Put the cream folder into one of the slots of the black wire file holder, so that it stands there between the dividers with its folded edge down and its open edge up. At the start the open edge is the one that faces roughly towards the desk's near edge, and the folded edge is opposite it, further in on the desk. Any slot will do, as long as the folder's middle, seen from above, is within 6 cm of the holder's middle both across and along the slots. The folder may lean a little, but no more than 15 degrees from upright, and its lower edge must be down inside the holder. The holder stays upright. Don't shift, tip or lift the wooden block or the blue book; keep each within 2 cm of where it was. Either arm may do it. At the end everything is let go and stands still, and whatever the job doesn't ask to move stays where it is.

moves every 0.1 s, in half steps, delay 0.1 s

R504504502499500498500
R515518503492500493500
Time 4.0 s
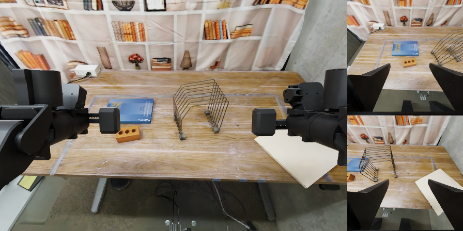C547 R573583330501563578600499499086 L447585333499564576600502500086

R534538504484498487500
R551556503478496482500
R564570500472494481500
R576582492465492479500
R584592483461490480500
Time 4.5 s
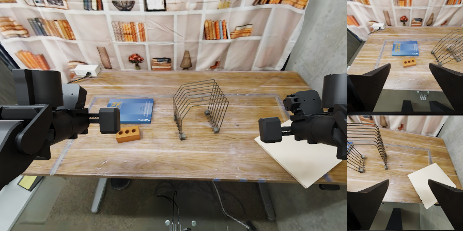C547 R586598330509577563599485504086 L447586333499564576600502500086

R588596472456486484500
R590600458456484490500
R587598448455482495500
R581596437457480501500
R570590431461480509500
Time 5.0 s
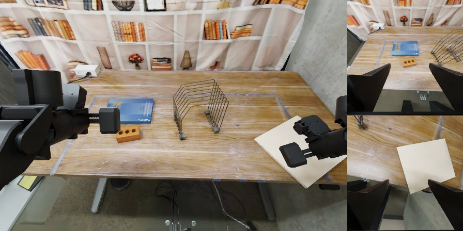C547 R610625316506596528595486527086 L447586333499564576600502500086

R560582428466480512500
R549574427471480515500
R537564431477482519500
R528552439482484519500
R520540448487488516500
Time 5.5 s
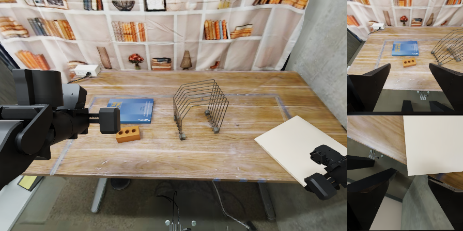C547 R620641299489599507591507541086 L447586333499565576600502500086

R514528463492490512500
R506516479496494508500
R502506493
hold
hold
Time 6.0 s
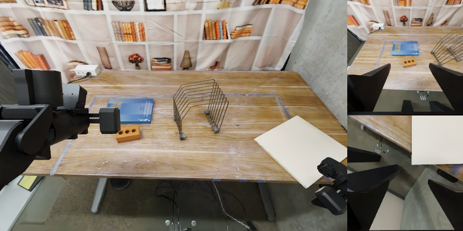C547 R622644295484599504589513544086 L447586333499565576600502500086

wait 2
R498510504
R497522505
R498520504
R495516507500498500500
R493516511
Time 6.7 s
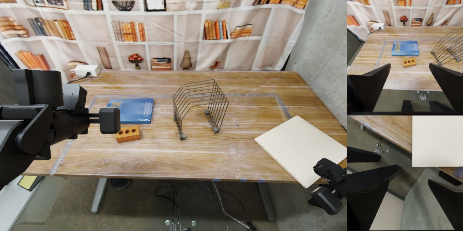C547 R621648296484599504588513545086 L447586333499565576600502500086

R485514517500496500500
R481508521
R487504516
R489502514
R485500517500506500500
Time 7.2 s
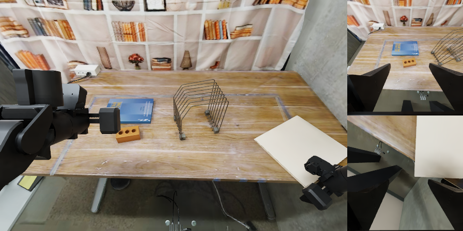C547 R617650300484599503588513546086 L447586333499565576600502500086

R480500524502508499500
R482500525502510499500
R480500524500508500500
R484498518500506500500
R484498518500508500500
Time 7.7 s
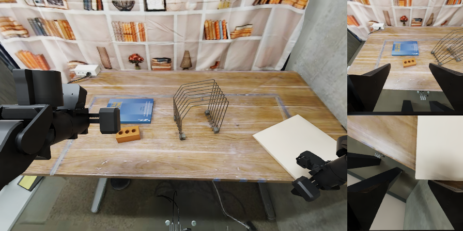C547 R613650305484599504591513540086 L447586333499565576600502500086

R483498524502510499500
R482500525500510500500
R480500524500510500500
R484498518500508500500
R485500520500508500500
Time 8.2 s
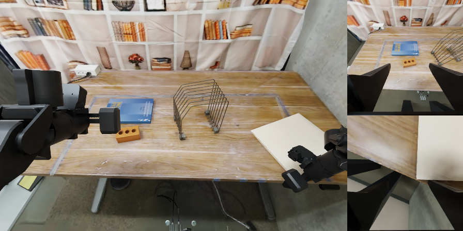C547 R608650310485599505594512533086 L447586333499565576600502500086

R486498524500510500500
R485498525500512500500
R483498527502510499500
R486500521502508499500
R488500520500508500500
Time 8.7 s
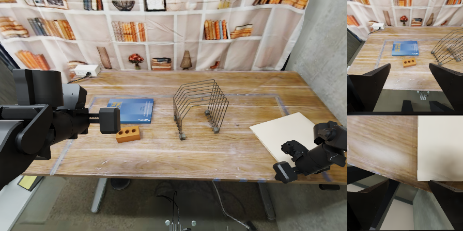C547 R604650315487599506596511526086 L447586333499565576600502500086

R486500524500510500500
R484500528500510500500
R484500528500510500500
R486500521500508500500
R486500521501508502500
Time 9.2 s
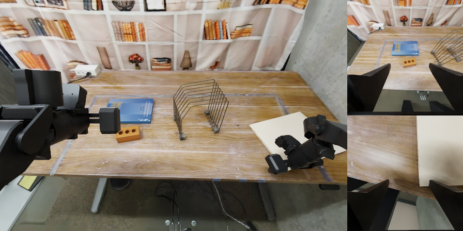C547 R601650321488599507598511517086 L447586333499565576600502500086

R488500523501510502500
R487502526498510501500
R487502526498508501500
R488500523500508500500
R490500513
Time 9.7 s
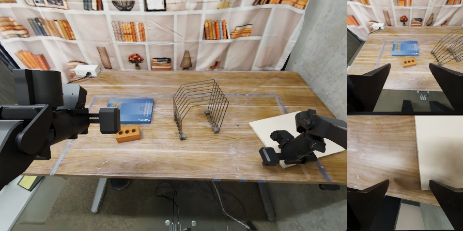C547 R599650327488599508599511510086 L447586333499565576600502500086

R497492500
R500480490
R501480492
R500476497
R500472500
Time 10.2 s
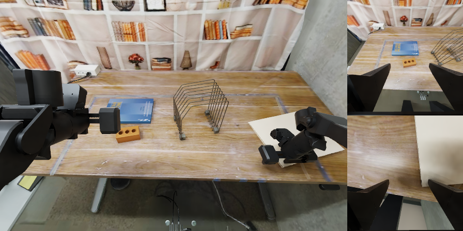C547 R598646326488599508599511508086 L447586333499565576600502500086

R500468500
R501468502
R501478502
R500492500
hold
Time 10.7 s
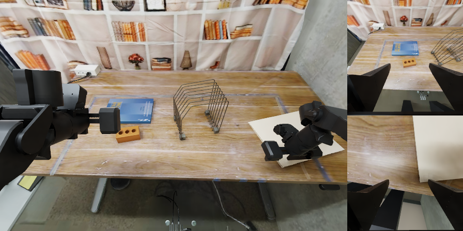C547 R598641326488599508599511508086 L447586333499565576600502500086

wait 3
R513498516506498501500
R551496554518494503500
R603496592534490504500
R645496606547488501500
R665496596550486495500
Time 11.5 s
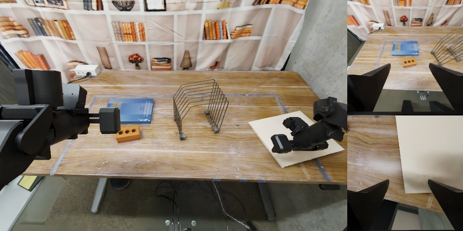C547 R620641343485594531598510518086 L447586333499565576600502500086

R652496570544488490500
R604498539528492490500
R542500517512496496500
R507500505
hold
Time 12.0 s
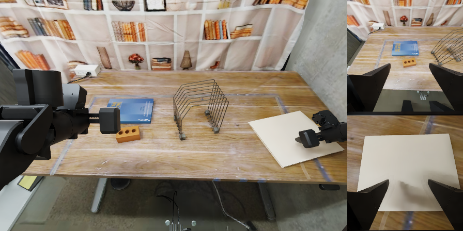C547 R638641350487588546597502523086 L447586333499565576600502500086

hold
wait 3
R500512500 L510504502499498498500
R498522501 L517508505496496495500
R500530500 L519512505496494495500
R500528503 L518508506498496494500
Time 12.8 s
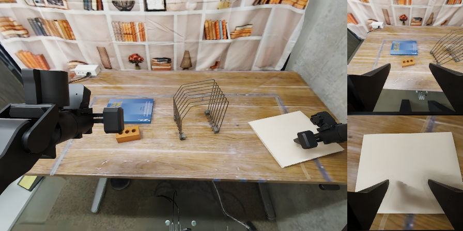C547 R637645350487588546597502524086 L450587334499566575600499503086

R498522501 L515508503497496497500
R498520501 L513506503497496497500
R501518502 L513504503
R501514502 L510502502500498497500
R497512500 L510504502
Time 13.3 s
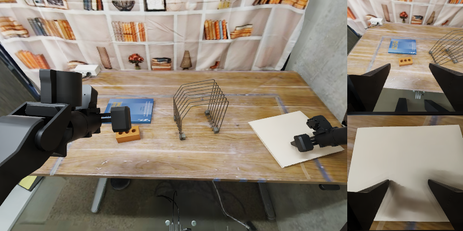C547 R637649351487588546597502524086 L453589335499567574600497505086

R492510499 L511506501499498498500
R485508497 L514506501497496497500
R477504498 L517508502497496497500
R473504496 L518506503499496496500
R473504496 L517508502497496497500
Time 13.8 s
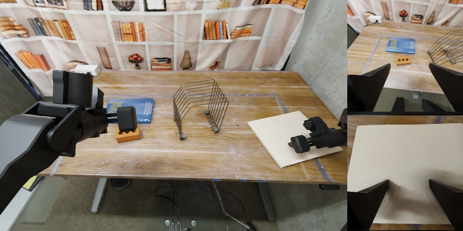C547 R633650350487588547597502524086 L457590335498568573600494508086

R473504496 L517510502497494497500
R473506496 L520508502497494497500
R473506496 L518508501497496497500
R475504495 L518506501499496496500
R472504494 L518506501499496496500
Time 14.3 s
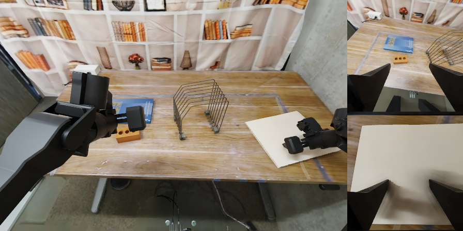C547 R627650349487588547597502524086 L461592335498569572599492511086

R472504494 L521508501497496497500
R474506493 L521510501497496497500
R475504495 L518508501500496497500
R473504496 L518506501500494497500
R473504496 L520508499
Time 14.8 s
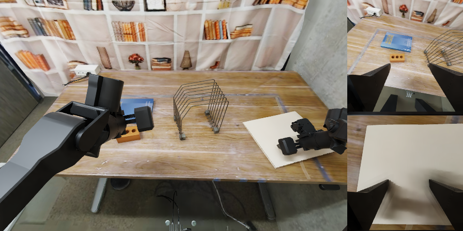C547 R621650348487588546597501524086 L467595335496570571598489515086

R473504496 L520506499499496496500
R476504496 L520506499
R485504497 L512504498
R485502497 L509506498499496498500
R483504495 L512506498
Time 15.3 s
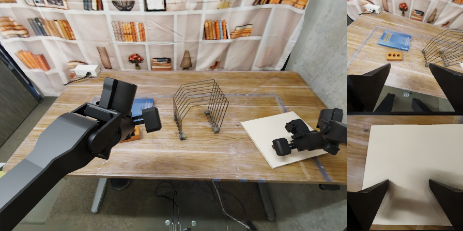C547 R616650348487588546597501524086 L471596335496570571598487518086

R485504497 L513504500
R486504499 L512502498500498500500
R485502497 L512504498500496500500
R485502497 L512502498
R489502499 L508502501500498497500
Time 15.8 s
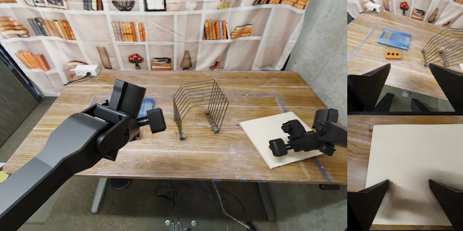C547 R613650347488588546597501524086 L474597335495571571597487520086

R490504498 L507502499
R489504496 L506504498
R487502497 L509502498500498500500
R487504497 L510500500
R490504498 L507500499502498499500
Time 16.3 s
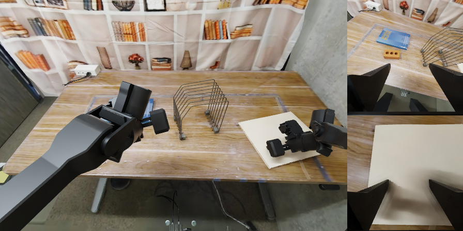C547 R610650347488588547597501524086 L476598334495570571597486521086

R493504498 L506502501
R493504498 L504502499499498498500
R490504498 L507502499
R489504496 L507502499
R489502496 L507502499500498500500
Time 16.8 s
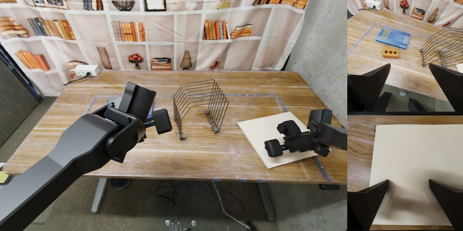C547 R609650347488588547597501524086 L477598334495571570596485522086

R489504496 L507502499
R492504499 L504502499
R497502500 L503500500
hold
hold
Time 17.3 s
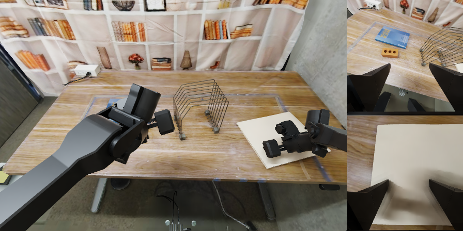C547 R607650346488588546597501524086 L478599334494571571596485523086

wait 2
R496502498
R492502499
R483502495
R478502495
R478502495
R478502495
R477504493
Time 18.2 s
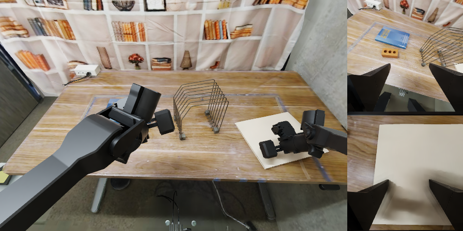C547 R603650345488588546597501523086 L478598334494571571596485523086

R478502495
R478502495
R478502495
R478502495
R478502495
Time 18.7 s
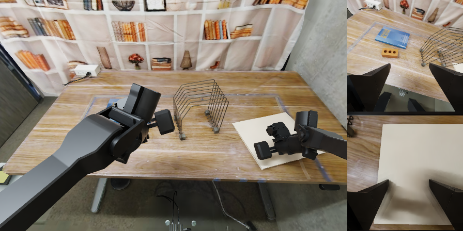C547 R597650344488588546597501523086 L478598334494571571596485523086

R478502495
R477502493
R478502495
R478502495
R477504493
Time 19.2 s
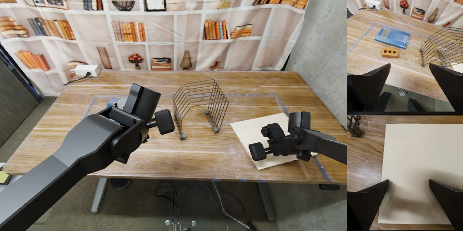C547 R592650343488588547597500523086 L478598334494571571596485523086

R478502495
R483502495
R487502497
R492490496
R497478497
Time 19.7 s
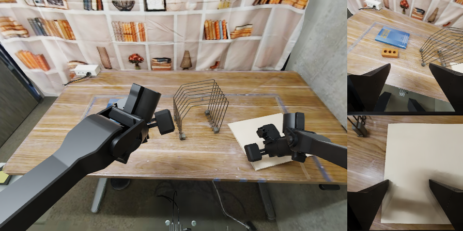C547 R588649342488588546597501524086 L478599334494571571596485523086

R500480500
R508480504500502500500
R517480502497502503500
R521474501498502504500
R517482502
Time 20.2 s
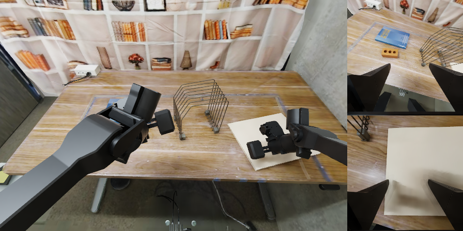C547 R591645342487589544598503522086 L478599334494571571596485523086

R518492501497502503500
R525494503495502504500
R531496500494502505500
R531494500495504504500
R530494502495504504500
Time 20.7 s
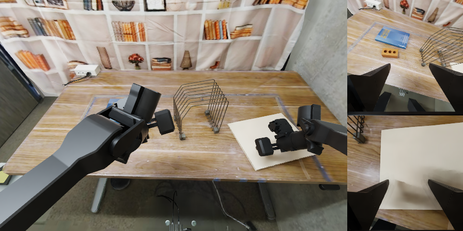C547 R598643342485590541598508519086 L478599334494571571596485523086

R530494502497502505500
R530496502497502505500
R530496502495502504500
R527496501495502504500
R530494502495504504500
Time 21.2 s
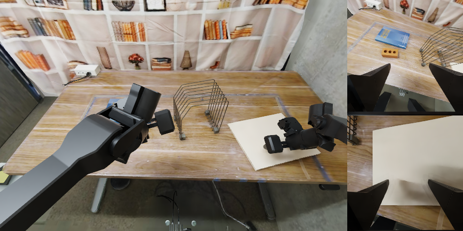C547 R605643342482591537598513516086 L478599334494571571596485523086

R530494502495504504500
R530494502495504504500
R530496502497502505500
R528496500497502505500
R520496502
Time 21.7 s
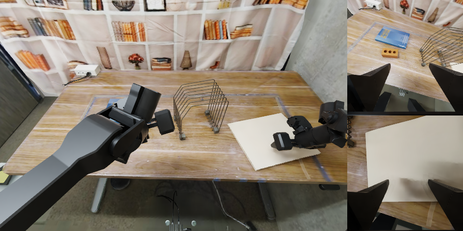C547 R612642342479592534598518512086 L478599334494571571596485523086

R517496502497502503500
R524498501495502504500
R531496500495504504500
R530494502495504504500
R530494502495502504500
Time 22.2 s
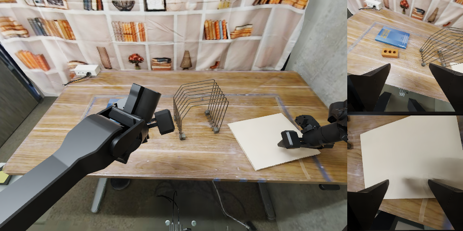C547 R618642342477592531597521508086 L478599334494571571596485523086

R530496502497502505500
R528496503498502504500
R518496501
R516496500497502503500
R518498501
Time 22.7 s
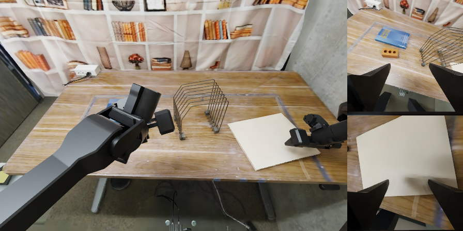C547 R623641342474592529597525506086 L478599334494571571596485523086

R521498501497502503500
R520498502497502503500
R520496502
R514496501497502503500
R514498501
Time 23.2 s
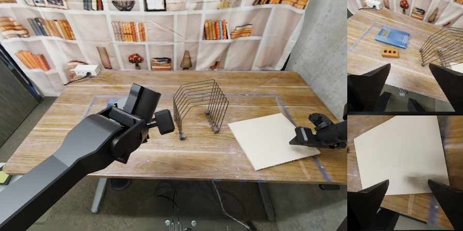C547 R628641342473592526596527504086 L478599334494571571596485523086

R511498501
R511498501498500501500
R511498501
R510496502
R508498501498500501500
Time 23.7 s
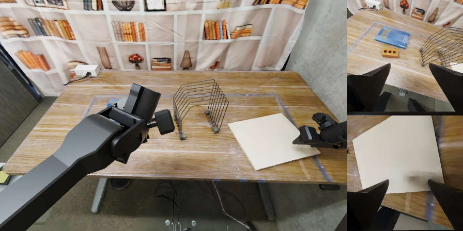C547 R631641342471593525596529502086 L478599334494571571596485523086

R510496502
R510496500498502501500
R508500501
R510500502
R510502500500500503500
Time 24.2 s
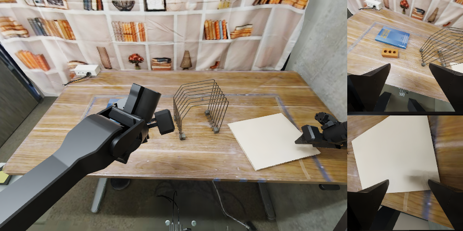C547 R633641342470593524595530501086 L478599334494571571596485523086

R510500502
R508500501
R506500501
R504498502
hold
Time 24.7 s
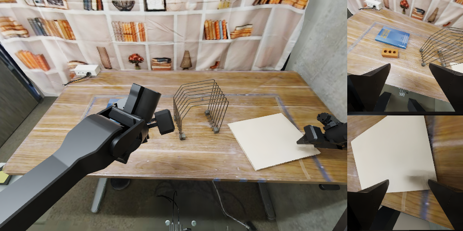C547 R635641342469592524595531501086 L478599334494571571596485523086

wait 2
R500498503
hold
R511502504503504497500
R523502507505508496500
R529504510505510496500
R530502509505510496500
R530504509506510495500
R530502509506510495500
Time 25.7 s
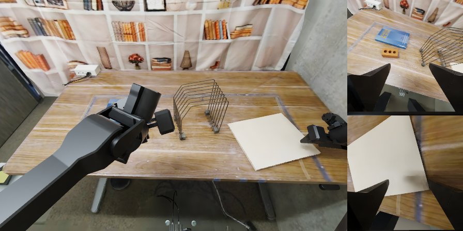C547 R641642344475592530596528495086 L478598334494571571596485523086

R518502506503508497500
R507512502500502500500
R500520500498498501500
R499524498497496503500
R496522498
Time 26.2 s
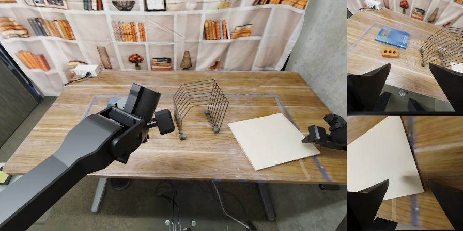C547 R643646345476592531596527493086 L478598334494571571596485523086

R493512498498498501500
R492510496498496501500
R487504497498496501500
R485504494497496503500
R478502492
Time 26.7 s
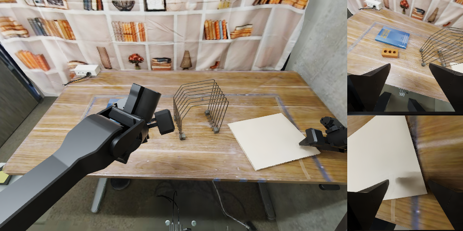C547 R640648343473592529596529495086 L478599334494571571596485523086

R480500491498502501500
R482500494
R485502494498504501500
R484502493
R485500494
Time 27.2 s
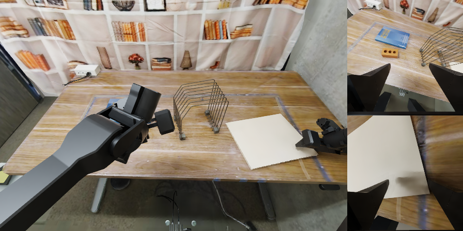C547 R636648342473592528595530494086 L478599334494571571596485523086

R486500496498502501500
R492502496
R492502496
R491500495500502500500
R489500496
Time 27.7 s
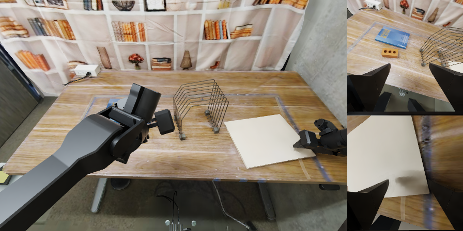C547 R634648341473592528595530492086 L478599334494571571596485523086

R490500498
R490500498498502501500
R492500496
R492502496
R493500495500502500500
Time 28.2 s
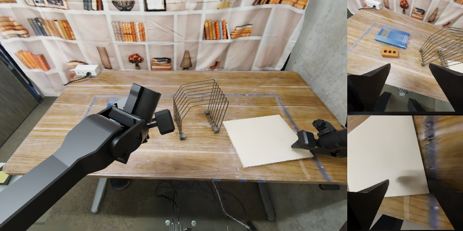C547 R632648340473592528595531491086 L478599334494571571596485523086

R492500496
R492498496500502500500
R492500496
R492500496498502501500
R493500498
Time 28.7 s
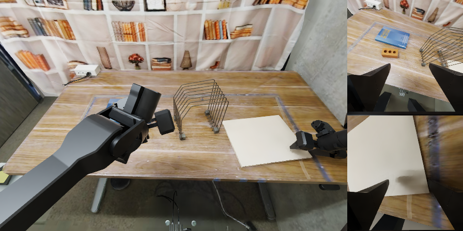C547 R630648339473592528595531490086 L478599334494571570596485523086

R493500498
hold
hold
hold
hold
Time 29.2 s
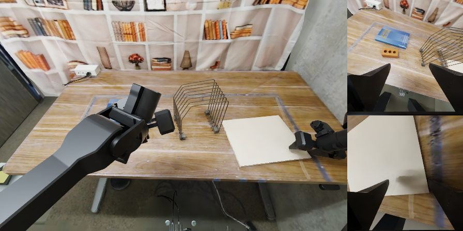C547 R629647339473592528594531489086 L478599334494571571596485523086

hold
L508500504500500497500
L533500515501502494500
L568506527501504492500
L606514535501508489500
L638524540499510486500
L663534536497510484500
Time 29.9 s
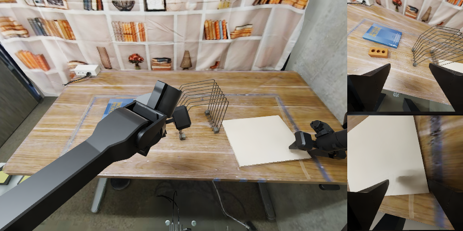C547 R629648339473592528594531489086 L498601341503571571596478518086

L684546524498512481500
L697560508498514481500
L699576491495512481500
L692584473493512482500
L677586457493512485500
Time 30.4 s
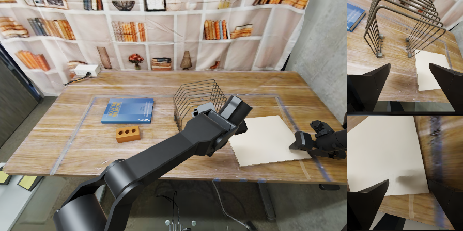C547 R629648339473592528594531489086 L546619342520571567593464510086

L653584448494510487500
L625576445496508488500
L592560454495506491500
L551538474496504495500
L520514489
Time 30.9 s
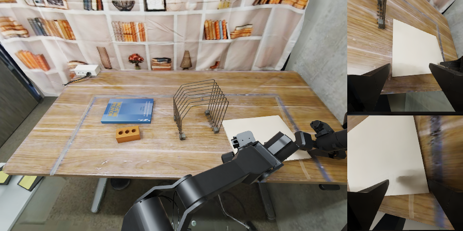C547 R629648339473592528594531489086 L574637330531572562590457506086

L503502500
hold
hold
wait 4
R500500500 L496510501502500499500
R503500500 L494522502503502497500
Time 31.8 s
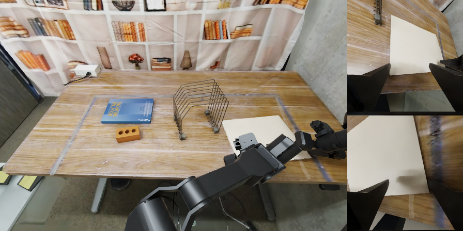C547 R629647339473592528594531489086 L574637330531572562590456506086

L491530505
R500502500498500501500 L494516502
L497514503
L500518500
L500518500
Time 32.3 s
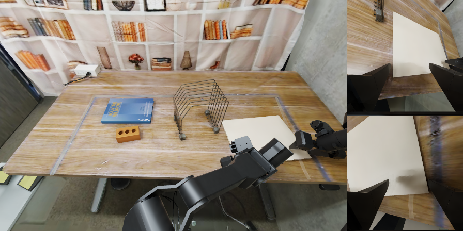C547 R629647339473592528594531489086 L572642331533571563589455505086

L500516500
R501502502 L502512499
L503510500
L502510499
L500506500
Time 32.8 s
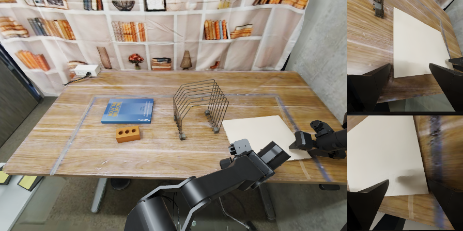C547 R629648339473592528594531489086 L573646331532571563589455505086

L503504500
L506504501
R498502501498500501500 L507504499502502499500
L508500501
R494500499 L508502501
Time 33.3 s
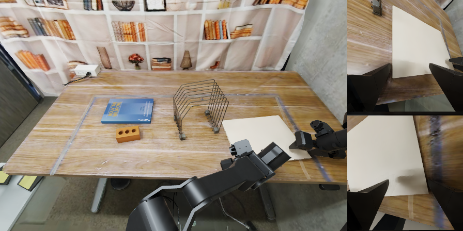C547 R629648339472592527594531489086 L574646331533570563589454504086

R490500498 L511500501
R489502499 L510502500
R487502497 L512500498
R486500499 L510500500
R484502500 L512500498
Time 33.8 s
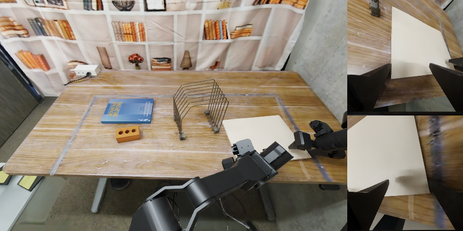C547 R629648339475593528595529489087 L575646332531570564590457504088

R484500500 L510498497
R487498500 L509494498
R487492500 L507492497
R489488499 L507486497
R487478500 L508476494
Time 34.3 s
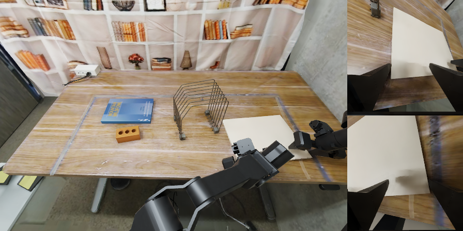C547 R629647339475593528595529488087 L575646333529571564591458505088

R488472502 L508466494
R488478502 L508470494
R487478500 L509468495
R489476499 L509468495
R490470500 L508462494
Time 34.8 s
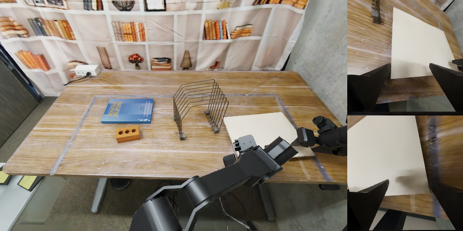C547 R629641339475593528595529488087 L575640333529571564591458505088

R490482500 L509472495501502494500
R488492502 L509486495
R488500502 L508494494
R488500502 L509494492
R488500502 L511492494
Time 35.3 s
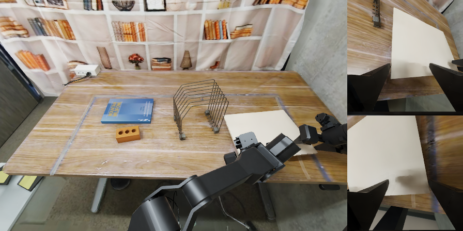C547 R629638339476593528595528488087 L575638333530571564590458505088

R491500502 L509492495
R488500502 L509492495
R488500502 L509494492
R488500502 L509494492
R488500502 L509496492
R490500500 L509492495
R488500502 L511492494
R488500502 L511492494
R488500502 L509492492
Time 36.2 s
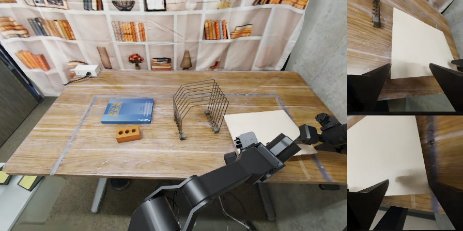C547 R629638339476593528595528488087 L575638333530571564590457505088

R488500502 L509494492
R489500499 L509494492
R490500500 L509492495
R488502502 L509494495
R488500502 L509492495
R488500502 L509494495
R488500502 L509496492
R488500502 L509494492
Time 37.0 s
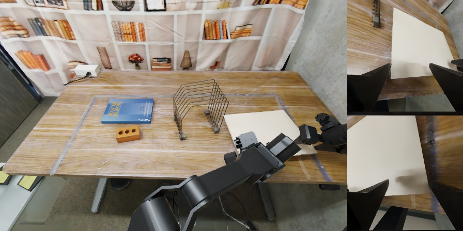C547 R629638339476593528595528488087 L575638333530571564590457505088

R488500502 L508494494
R489502499 L509494492
R490500500 L509496495
R488502502 L509494495
R488500502 L509494492
R488500502 L511492494
R490498500498498504500 L508486491507508492500
R489498499497496505500 L508478488514512489500
R490490498495496507500 L506474488524518488500
R490484498495498507500 L506470488531522488500
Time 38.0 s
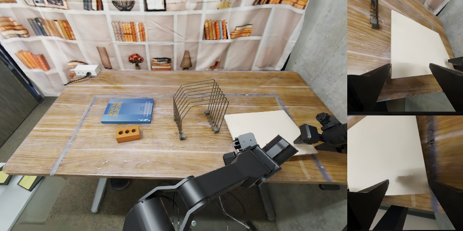C547 R629637338474593525595530489087 L574635332539562568588453493088

R491480495493504508500 L505470493535524489500
R489480493492508509500 L506472495536524494500
R490478490492512509500 L506474501539520497500
R490478490493516508500 L505474506540518499500
R488480489494520505500 L505480509540514501500
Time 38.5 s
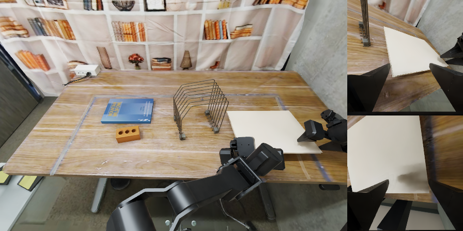C547 R629632336472593523592533477087 L574630335551538577584459464088

R487480487494522505500 L504480512540512501500
R486480486493524503500 L507478515540510499500
R486478486493526503500 L508478517540508499500
R488486492495516504500 L506486508524506498500
R487486493497514505500 L507488505522504495500
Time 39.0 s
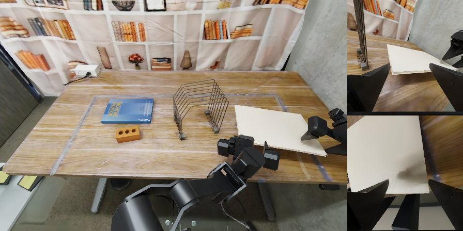C547 R628627333476594522585532458087 L573625340555514582582472450088

R484480487495518504500 L508482509529502492500
R486484489495516504500 L506486508525502493500
R484484490495514504500 L506482501523510494500
R483482488495516504500 L503480503525516490500
R485482491497512503500 L503486500521516491500
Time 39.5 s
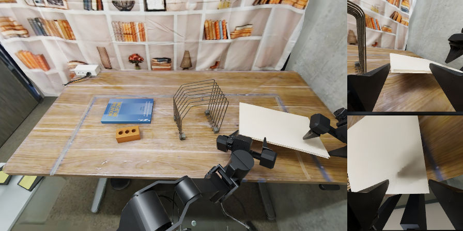C547 R625623329478595521577531445087 L573621344560493580577478440088

R484482493500510503500 L503486497518514493500
R484478490501512502500 L503482495515516493500
R483474488501514502500 L502476496519518492500
R483476488513512497500 L503476497504516499500
R484476490525508490500 L505478496489512506500
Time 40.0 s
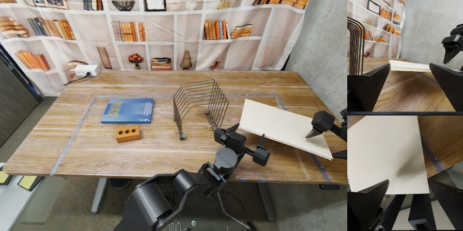C547 R623618326482595528572531438087 L572617345567484572570481431088

R487480493522504490500 L507478492487510506500
R485480494524504488500 L505480493485508507500
R482478491530504486500 L506480495480510511500
R488484494524502491500 L506486495483508508500
R486484496522502490500 L507484492483508508500
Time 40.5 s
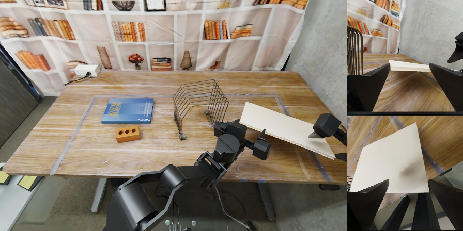C547 R621613324494588546573535442087 L571612346571498571568476431088

R484480493529502485500 L503480495482508509500
R485482494524502488500 L505480493486506509500
R487482493524502488500 L507480492486506509500
R484478493527502483500 L505480493480506511500
R485482494521502488500 L507480492485506507500
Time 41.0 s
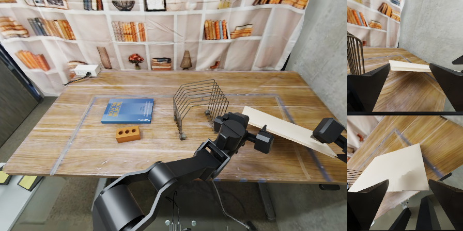C547 R619609321507577563576537447087 L571608347572514568569472433088

R485482494521500488500 L504482492483506508500
R482480491526502484500 L504480492482506512500
R485484494523500487500 L504478492486506509500
R483480495523500487500 L504480492486504509500
R481480492527500483500 L504478489480506511500
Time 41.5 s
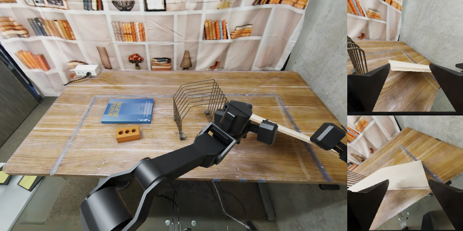C547 R617605319517563576580536452087 L570604348571528564570469436088

R485482494523500487500 L504482489483504508500
R485482494523500487500 L504480489485504507500
R481480492526498484500 L502480490480504511500
R482484494521498488500 L501482492485504510500
R483482495511496494500 L500480487494504502500
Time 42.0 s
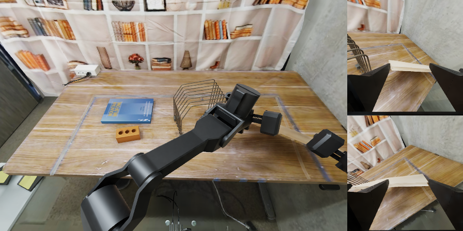C547 R614600318526543586584534458087 L569598347569543558572466440088

R482476497506496498500 L497480487
R482472497506496498500 L496474485
R483474498504496499500 L496474485502502499500
R489486499 L501486489
R493494501 L508496488
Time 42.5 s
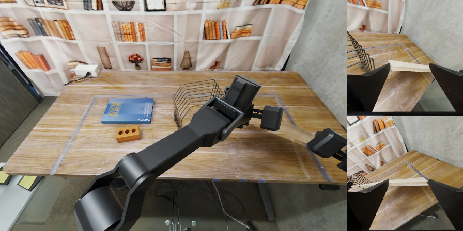C547 R612595317526540588585534459087 L567594347569543559573466440088

R494498502 L508502491
R493498501 L508500491
R493498501 L508498491
R494498502 L508500491
R494500502 L508500491
R494498502 L507500489
R494500502 L508500491
R494498502 L510500490
R494500502 L508498491
R494498502 L507500492
R494500502 L508500491
R494498502 L508498491
R494500502 L508500491
R494498502 L507498489
R493500501 L508500491
R494498502 L508500491
R494500502 L508498491
R494498502 L508500491
R494500502 L508500491
R491490502489494509500 L501490486512504490500
R487478503478494518500 L493480482525502483500
R487478503483494514500 L495482484521502485500
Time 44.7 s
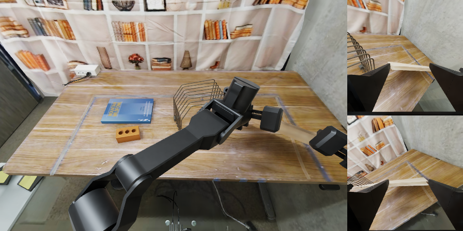C547 R611593317523549584583536457087 L565592346571532563570467437088

R487480503481494515500 L493482485521500485500
R487480506475494517500 L491476482527500483500
R487480506480496514500 L492486483521502488500
R485480504480496514500 L492484483521502488500
R487478506475494517500 L491478482526500484500
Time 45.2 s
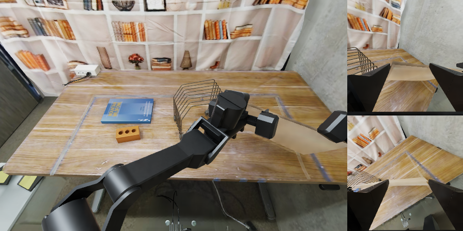C547 R610589317516564575580537453087 L562588344573514567568472432088

R485482504481494515500 L493484485521500485500
R485482507480494514500 L492484483523500487500
R483478508475494517500 L488480482527500483500
R487480506480494514500 L490486485521500485500
R484480505486494511500 L493484485520500489500
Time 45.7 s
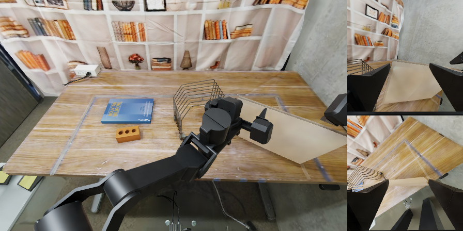C547 R608584318504579561577537447087 L559582341571488569566479428088

R482478507486494511500 L489482486520498489500
R479472506484494513500 L485480484523498487500
R478474505497492505500 L486478486515496493500
R478472505509492498500 L487478490506496498500
R478474505513492494500 L488478489
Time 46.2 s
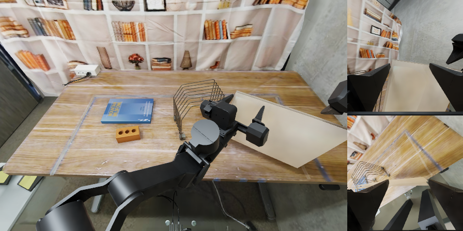C547 R604577319499582557578536449087 L554576340567474570568483429088

R477472506513492494500 L488478489502498499500
R477474503512492496500 L488478489502496499500
R478472505515492496500 L488480489501496502500
R477474503516492495500 L487478490500496500500
R477472506516492495500 L487480490498496501500
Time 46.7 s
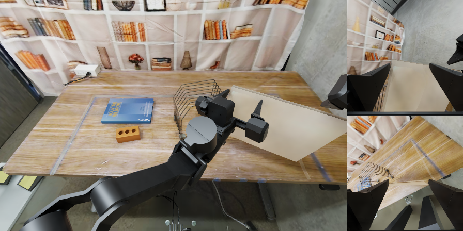C547 R601572320501576565582537456087 L550571339563473573571484432088

R475472505516490495500 L487480490
R478478505515492496500 L491484492498498501500
R478478505515492496500 L489482493500496500500
R477476506515492496500 L488482492500496500500
R475474507515490496500 L488480492501496502500
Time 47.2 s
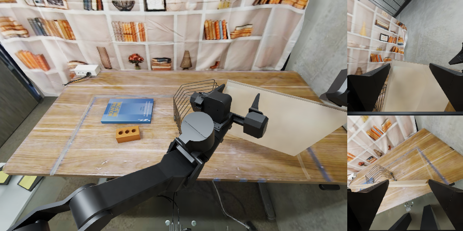C547 R597566322502568574586537465087 L546565338559473576575483436088

R473476509516490495500 L485482494500494503500
R475478507515490496500 L489482493
R475478507515492496500 L489480493498496501500
R475476507515492496500 L486482496498496501500
R472476510515490496500 L485480494500494500500
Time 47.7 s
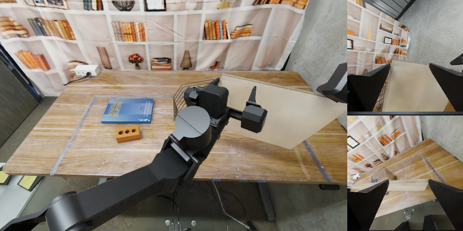C547 R593560324501557582590536475087 L540559337554474580579484441088

R473476511515490496500 L485480494500494500500
R475478510515492496500 L488482494
R473478509515492496500 L486482496500496500500
R473478511516492497500 L486480496498494501500
R473476511516490497500 L485482497498494501500
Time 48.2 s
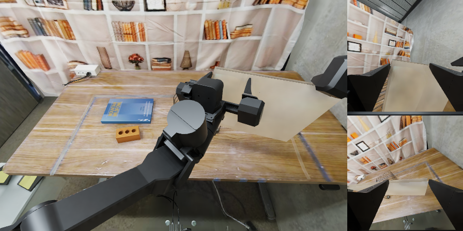C547 R588555327499546589593534483087 L535554337549474583583484447088

R473478511516490497500 L485482497498494501500
R472476510516492497500 L487482497500494500500
R479486506510494500500 L495490497
R479486506508492501500 L493490498500498500500
R476482512513492500500 L489488499498496501500
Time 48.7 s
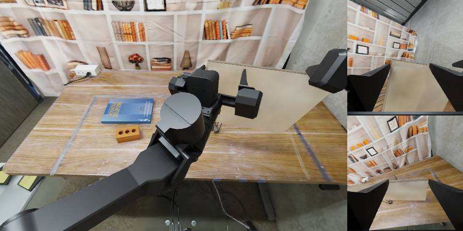C547 R585551329497538592594533489087 L532550337544473586585484451088

R471478515517490499500 L484484500498494501500
R472480513516490500500 L486484499498494501500
R473480511514490499500 L487486500500494503500
R479486506510494500500 L494492499
R476486509511492501500 L491490502
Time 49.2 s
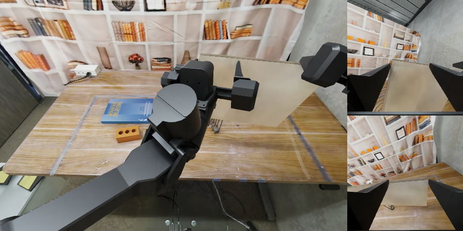C547 R581546333493527596595532498087 L527546338539474589589484457088

R474484513513492500500 L490488500498500501500
R473480514516490500500 L486486501498498501500
R473480514516490500500 L487486500498496501500
R473482514516490500500 L486488501
R478488508510492500500 L493494501
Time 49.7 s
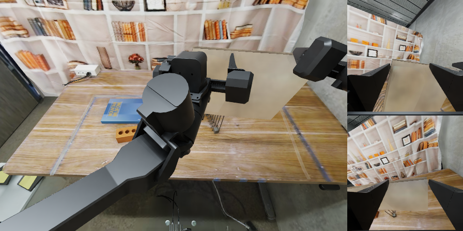C547 R576542337489515598595532506087 L522542338535475590590484460088

R478490510510492502500 L494494502501500502500
R476488515513492503500 L493490503500498503500
R472486520514490501500 L487488506
R473484517514490501500 L488490504498498501500
R471482515516490500500 L488490504
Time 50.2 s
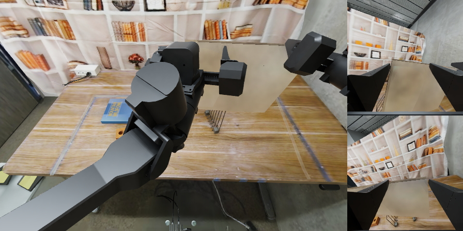C547 R572539342484503599594531514087 L518538340533475591592485463088

R479490509510492502500 L494494502498500501500
R480492511504492502500 L494496505500498503500
R477490516503492500500 L495496507
R474488521503490500500 L492494509500498503500
R474486519503490500500 L490494510498496501500
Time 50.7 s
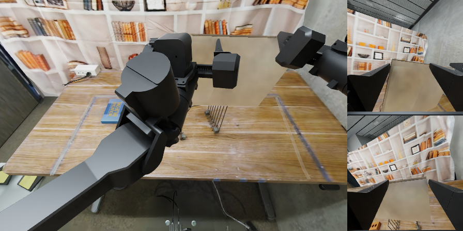C547 R569537346481499598593531518087 L515536341531475592593485465088

R474484519504490502500 L492494509
R475486520503490503500 L490496510498498501500
R475486520503490503500 L490494510500496503500
R474488516503492500500 L493496508
R475490517501492502500 L494498512498498501500
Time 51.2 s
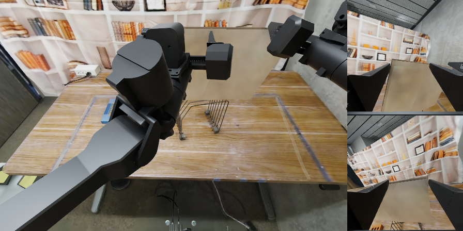C547 R565534352476497597592532524087 L511533344527475593594486469088

R477490519500492500500 L494500515
R479490522500492500500 L497500515498498501500
R476492522501492502500 L494500515500496500500
R478492523501492502500 L494500515
R475490523500492500500 L494500518498496501500
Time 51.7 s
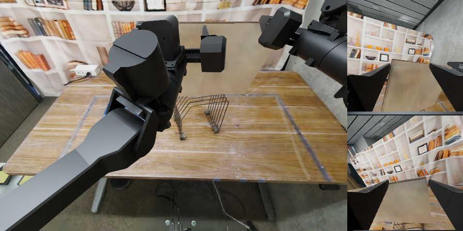C547 R561533358473497596591533527087 L508532347524475594595486472088

R476490522498492501500 L494498518
R477492516498492501500 L496502514500498503500
R479496519501492502500 L495504517500498503500
R482498522501494502500 L499506521498498501500
R481498521500494500500 L499506521500498500500
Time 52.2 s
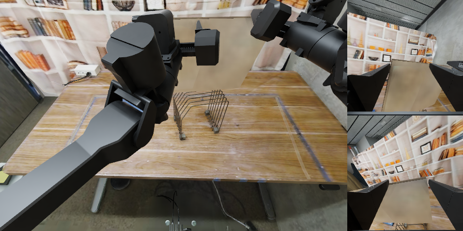C547 R559532365470497595589534530087 L506531351521475595596486476088

R483496517 L499506518500498500500
R483496514501494502500 L501506517498498501500
R484500515501494502500 L500504516
R484500513 L501506514498498501500
R483498511 L501506514
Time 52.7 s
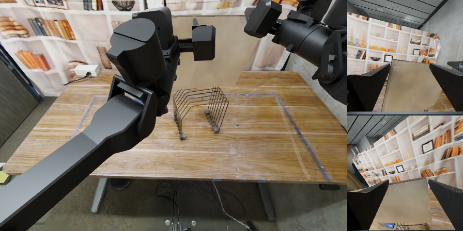C547 R557533370468497595589534531087 L504532356517475595597486479088

R486496509 L503506513
R485494507500494500500 L503506510
R485498507500494500500 L503506510498500501500
R487498503 L505506506
R487500503 L507506505
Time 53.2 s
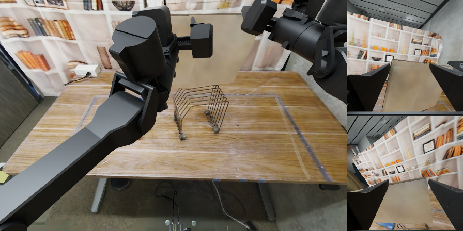C547 R556533372467497595589534532087 L503532358516476596597486480088

R490498503 L506508508
R488500504 L505508509500500500500
R488498504 L503508510
R488498504 L503506510
R487498506 L505506509498500501500
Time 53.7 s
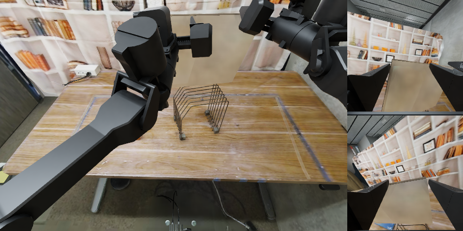C547 R556533374467497594588534532087 L503532360515475596597486481088

R488498504 L505506509
R488498504500494500500 L505506509500500500500
R489500506 L505508509
R487500506 L505510509
R487500503 L505506506497500500500
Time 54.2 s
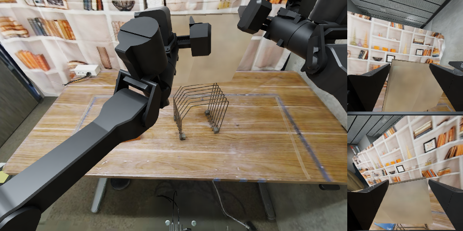C547 R555534377466497594588534532087 L503533362514475596597486482088

R489498499 L504504505
R489498496 L506502501
R488496494 L506506501
R489500496 L506506501
R491496495 L507504499
R489498496 L506506501
R489498496 L506506501
R489498496 L506504501
R489498496 L506504501
R489498496 L507508502
R489498496 L506504501
R489498496 L506506501
R489498496 L506506501
R489498496 L506504501
R489496493 L506504501
R489498496 L506506501
R489496496 L506506501
R487498497499496498500 L505508503497502500500
R487500500496496495500 L504512505496502498500
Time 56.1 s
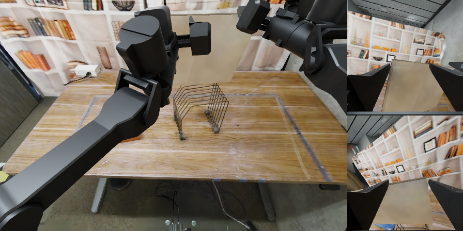C547 R555534377466498594588534532087 L502533362514476596597485483088

R488502502496496495500 L504514505495504497500
R488502502496496495500 L505516506495504497500
R489502499496496495500 L505514506495502497500
R487500500496496495500 L507514505495502497500
R487498500496496495500 L505514506495502497500
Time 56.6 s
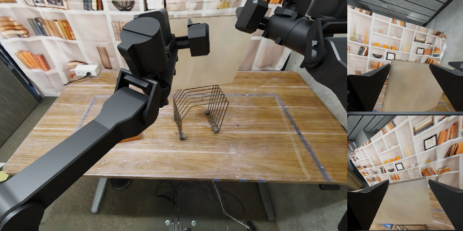C547 R555535378466503594590532531087 L502535363513479597597481483088

R488502502496496495500 L507512505495504497500
R489500499 L504510505
R489500499497496497500 L505510503496502498500
R487500500497496497500 L504512505495502497500
R487502500496496495500 L505512506495502497500
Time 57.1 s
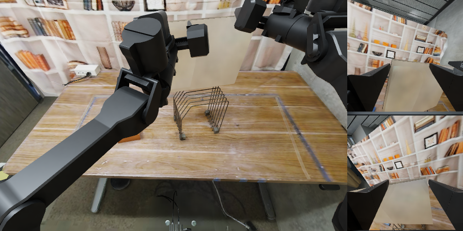C547 R555535379466507594590530531087 L502537364513482597596477483088

R486502501496494495500 L505514506495502497500
R487500497 L507508502
R489498496 L506506501
R487500497 L506504501
R489498496 L506504501
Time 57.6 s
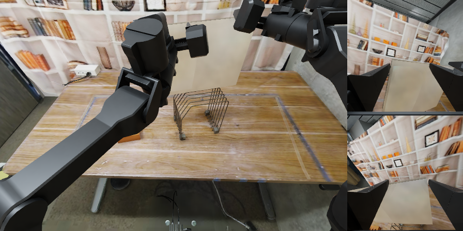C547 R554536380466509593591528531087 L502538365513483598596476483088

R488498494 L506504501
R487500497 L506504501
R489498496 L507504499
R488498494 L506504501
R489500496 L506504501
R489500496 L506504501
R489496496 L506502501
R489496496 L506504501
R489498496 L506504501
R488498494 L506504501
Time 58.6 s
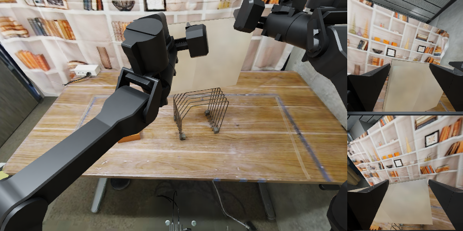C547 R554536380466509593591528531087 L502538365513483598596476483088

R487500497 L507504499
R489498496 L506504501
R489498496 L506504501
R489498496 L506504501
R489498496 L506504501
R489504496 L506508498
R489508496 L506514501
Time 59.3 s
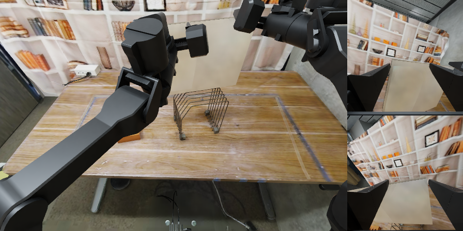C547 R555537380466509593591528531087 L502539365513483598596476483088

R487514497 L506522501
R488514494 L506522498
R486518496 L506524498
R490518498 L506524501
R489522499 L506528501
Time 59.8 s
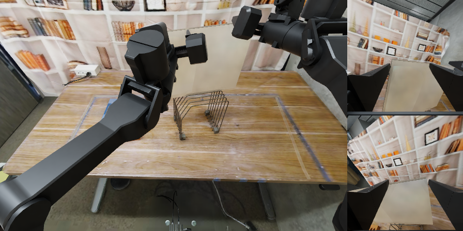C547 R554541380466509593591528531087 L502544365513483598596476483088

R486524496 L507532499
R486526496 L504532499
R489526496 L504530499
R487528497 L507532499
R487528497 L507534499
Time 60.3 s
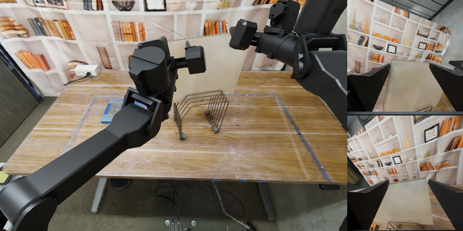C547 R554548380466509593591528531087 L502551365513484598596476483088

R489526496 L506534501
R487528497 L507532499
R487522497 L506528501
R487522497 L506528501
R487524497 L507528499
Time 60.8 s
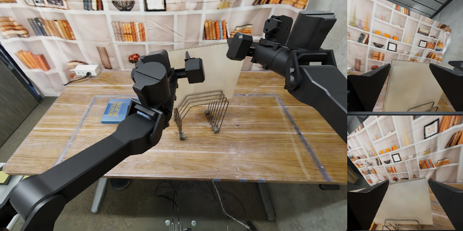C547 R554554380466509593591528531087 L502557365513483598596476483088

R487530497 L507534499
R487530497 L506536501
R489528496 L507534499
R487528497 L507532499
R487520497 L507524499
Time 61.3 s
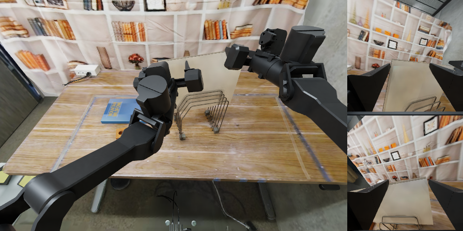C547 R554562380466509593591528531087 L502565365513484598596476483088

R489518496 L509524498
R486522496 L506528498
R486528496 L507534499
R487530497 L506534501
R487528497 L507532499
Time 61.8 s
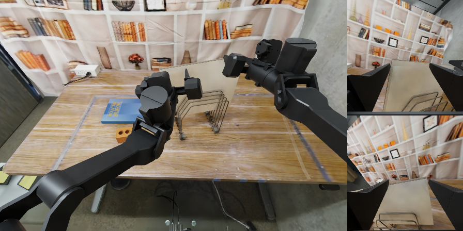C547 R554568380466509594591528530087 L502571365513484598596476483088

R487530497 L507534499
R487520497 L506522498
R487518497 L506522498
R487520497 L506520498
R487524497 L507526499
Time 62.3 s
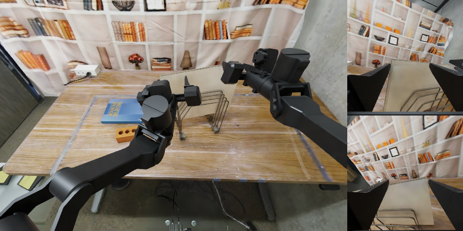C547 R554573380466509594591528531087 L502577365513484598596476483088

R487522497 L507522499
R487518497 L507520499
R487518497 L506518498
R487518497 L506516498
R487510497 L507512499
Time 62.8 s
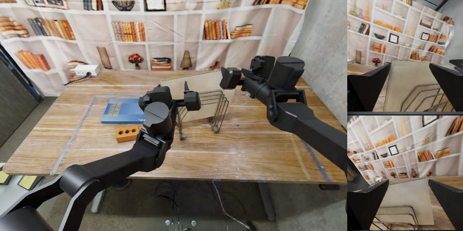C547 R554578380466509594591528531087 L502582365513484598596476483088

R487510497 L506510498
R487510497 L506510498
R487510497 L506512498
R490510498 L507512499
R487512497 L506510498
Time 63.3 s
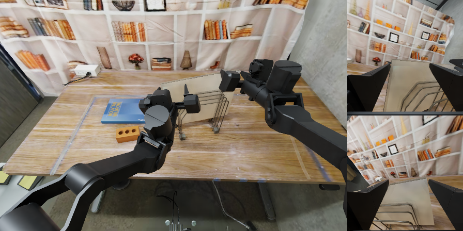C547 R554580380466509594591528531087 L502585365513484598596476483088

R487510497 L506508498
R486510496 L506508498
R487508497 L507508499
R487510497 L506510498
R487508497 L506510498
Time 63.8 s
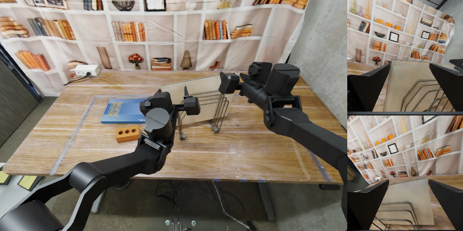C547 R554582380466509594591528531087 L502587365513484598596476483088

R486508496 L506508498
R486510496 L504510499
R487512497 L507510499
R487512497 L504510499
R487510497 L504508499
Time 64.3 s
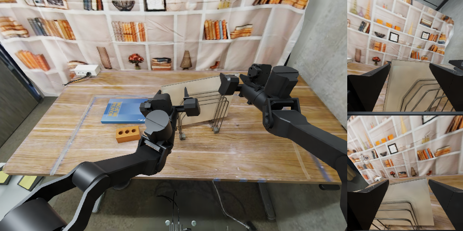C547 R555583380466508594591528531087 L502587365513482598595475483088

R487508497 L507510499
R486508496 L506508501
R486508496 L504508499
R486508496 L504508499
R487508497 L504510499
R487508497 L504508499
R485508497 L504508499
R487508497 L506508501
R487508497 L504508499
R486506496 L504508499
R487508497 L506508501
R487508497 L504508499
R486506496 L504508499
R487506497 L504506499
R487508497 L503508500
R485506497 L504510499
R487504497 L504510499
R486506496 L507508499
R485506497 L504510499
R487508497 L504508499
R486506496 L506508501
R497506500 L495508497
R507508502 L485508494
R513506503 L481510492
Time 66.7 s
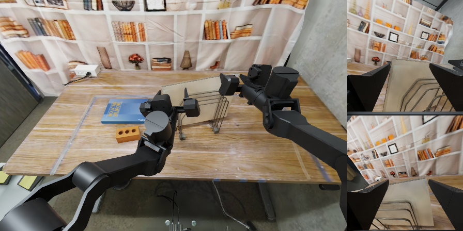C547 R555584380464508593590528533087 L502589364515483597595476481087

R515502503 L477504493
R517488499 L477502485
R511482494 L484502480
R507482492 L489502480
R507480492 L489500483
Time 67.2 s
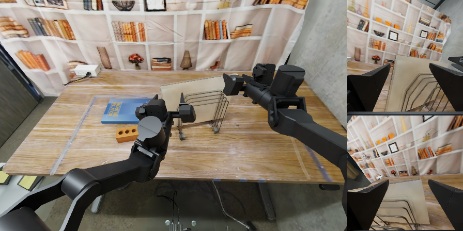C547 R557582380462509592590529534087 L499589360517484597595476479087

R504484492 L489500483
R504484492 L493500485
R502484493 L494500487
R502488493 L493500488
R502488493 L494502489
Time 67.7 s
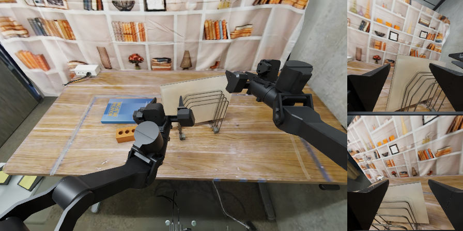C547 R558579378462509592590529534087 L498589356517484597595476480087

R502488493 L492500491
R499488496 L494500492
R501492494 L494500492
R501490494 L494500492
R501490494 L492500491
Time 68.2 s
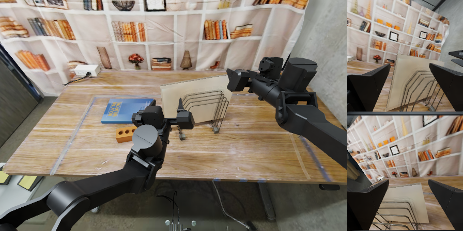C547 R558576377462509592590529534087 L498589354517484597595476480087

R500494497 L495500494
R501492494 L495502494
R501492494 L495502494
R502492496 L494500492
R501490494 L494500492
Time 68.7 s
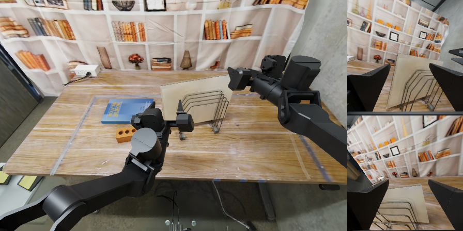C547 R558575376462509592590529534087 L497589352517484597595476479087

R501490494 L494502492
R500494497 L493502495
R500496497 L494500499
L496498501
L496498501
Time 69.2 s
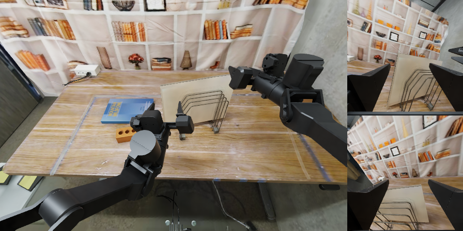C547 R559574375462509592590529534087 L497589351517484597595476479087

hold
hold
hold
hold
hold
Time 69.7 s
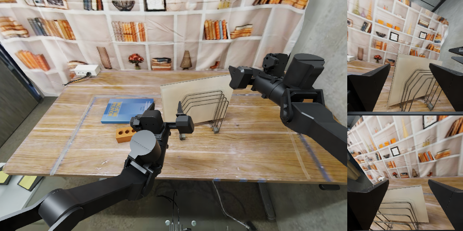C547 R559573375462509592590529534087 L497589351517484597595476480087

hold
hold
hold
hold
hold
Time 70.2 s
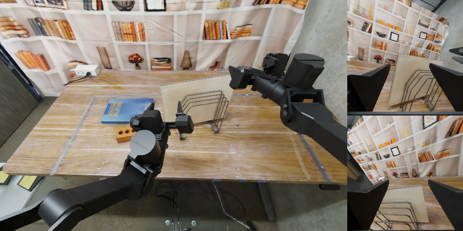C547 R559573375462509592590529534087 L497589351516484597595476480087

hold
hold
hold
hold
hold
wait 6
done
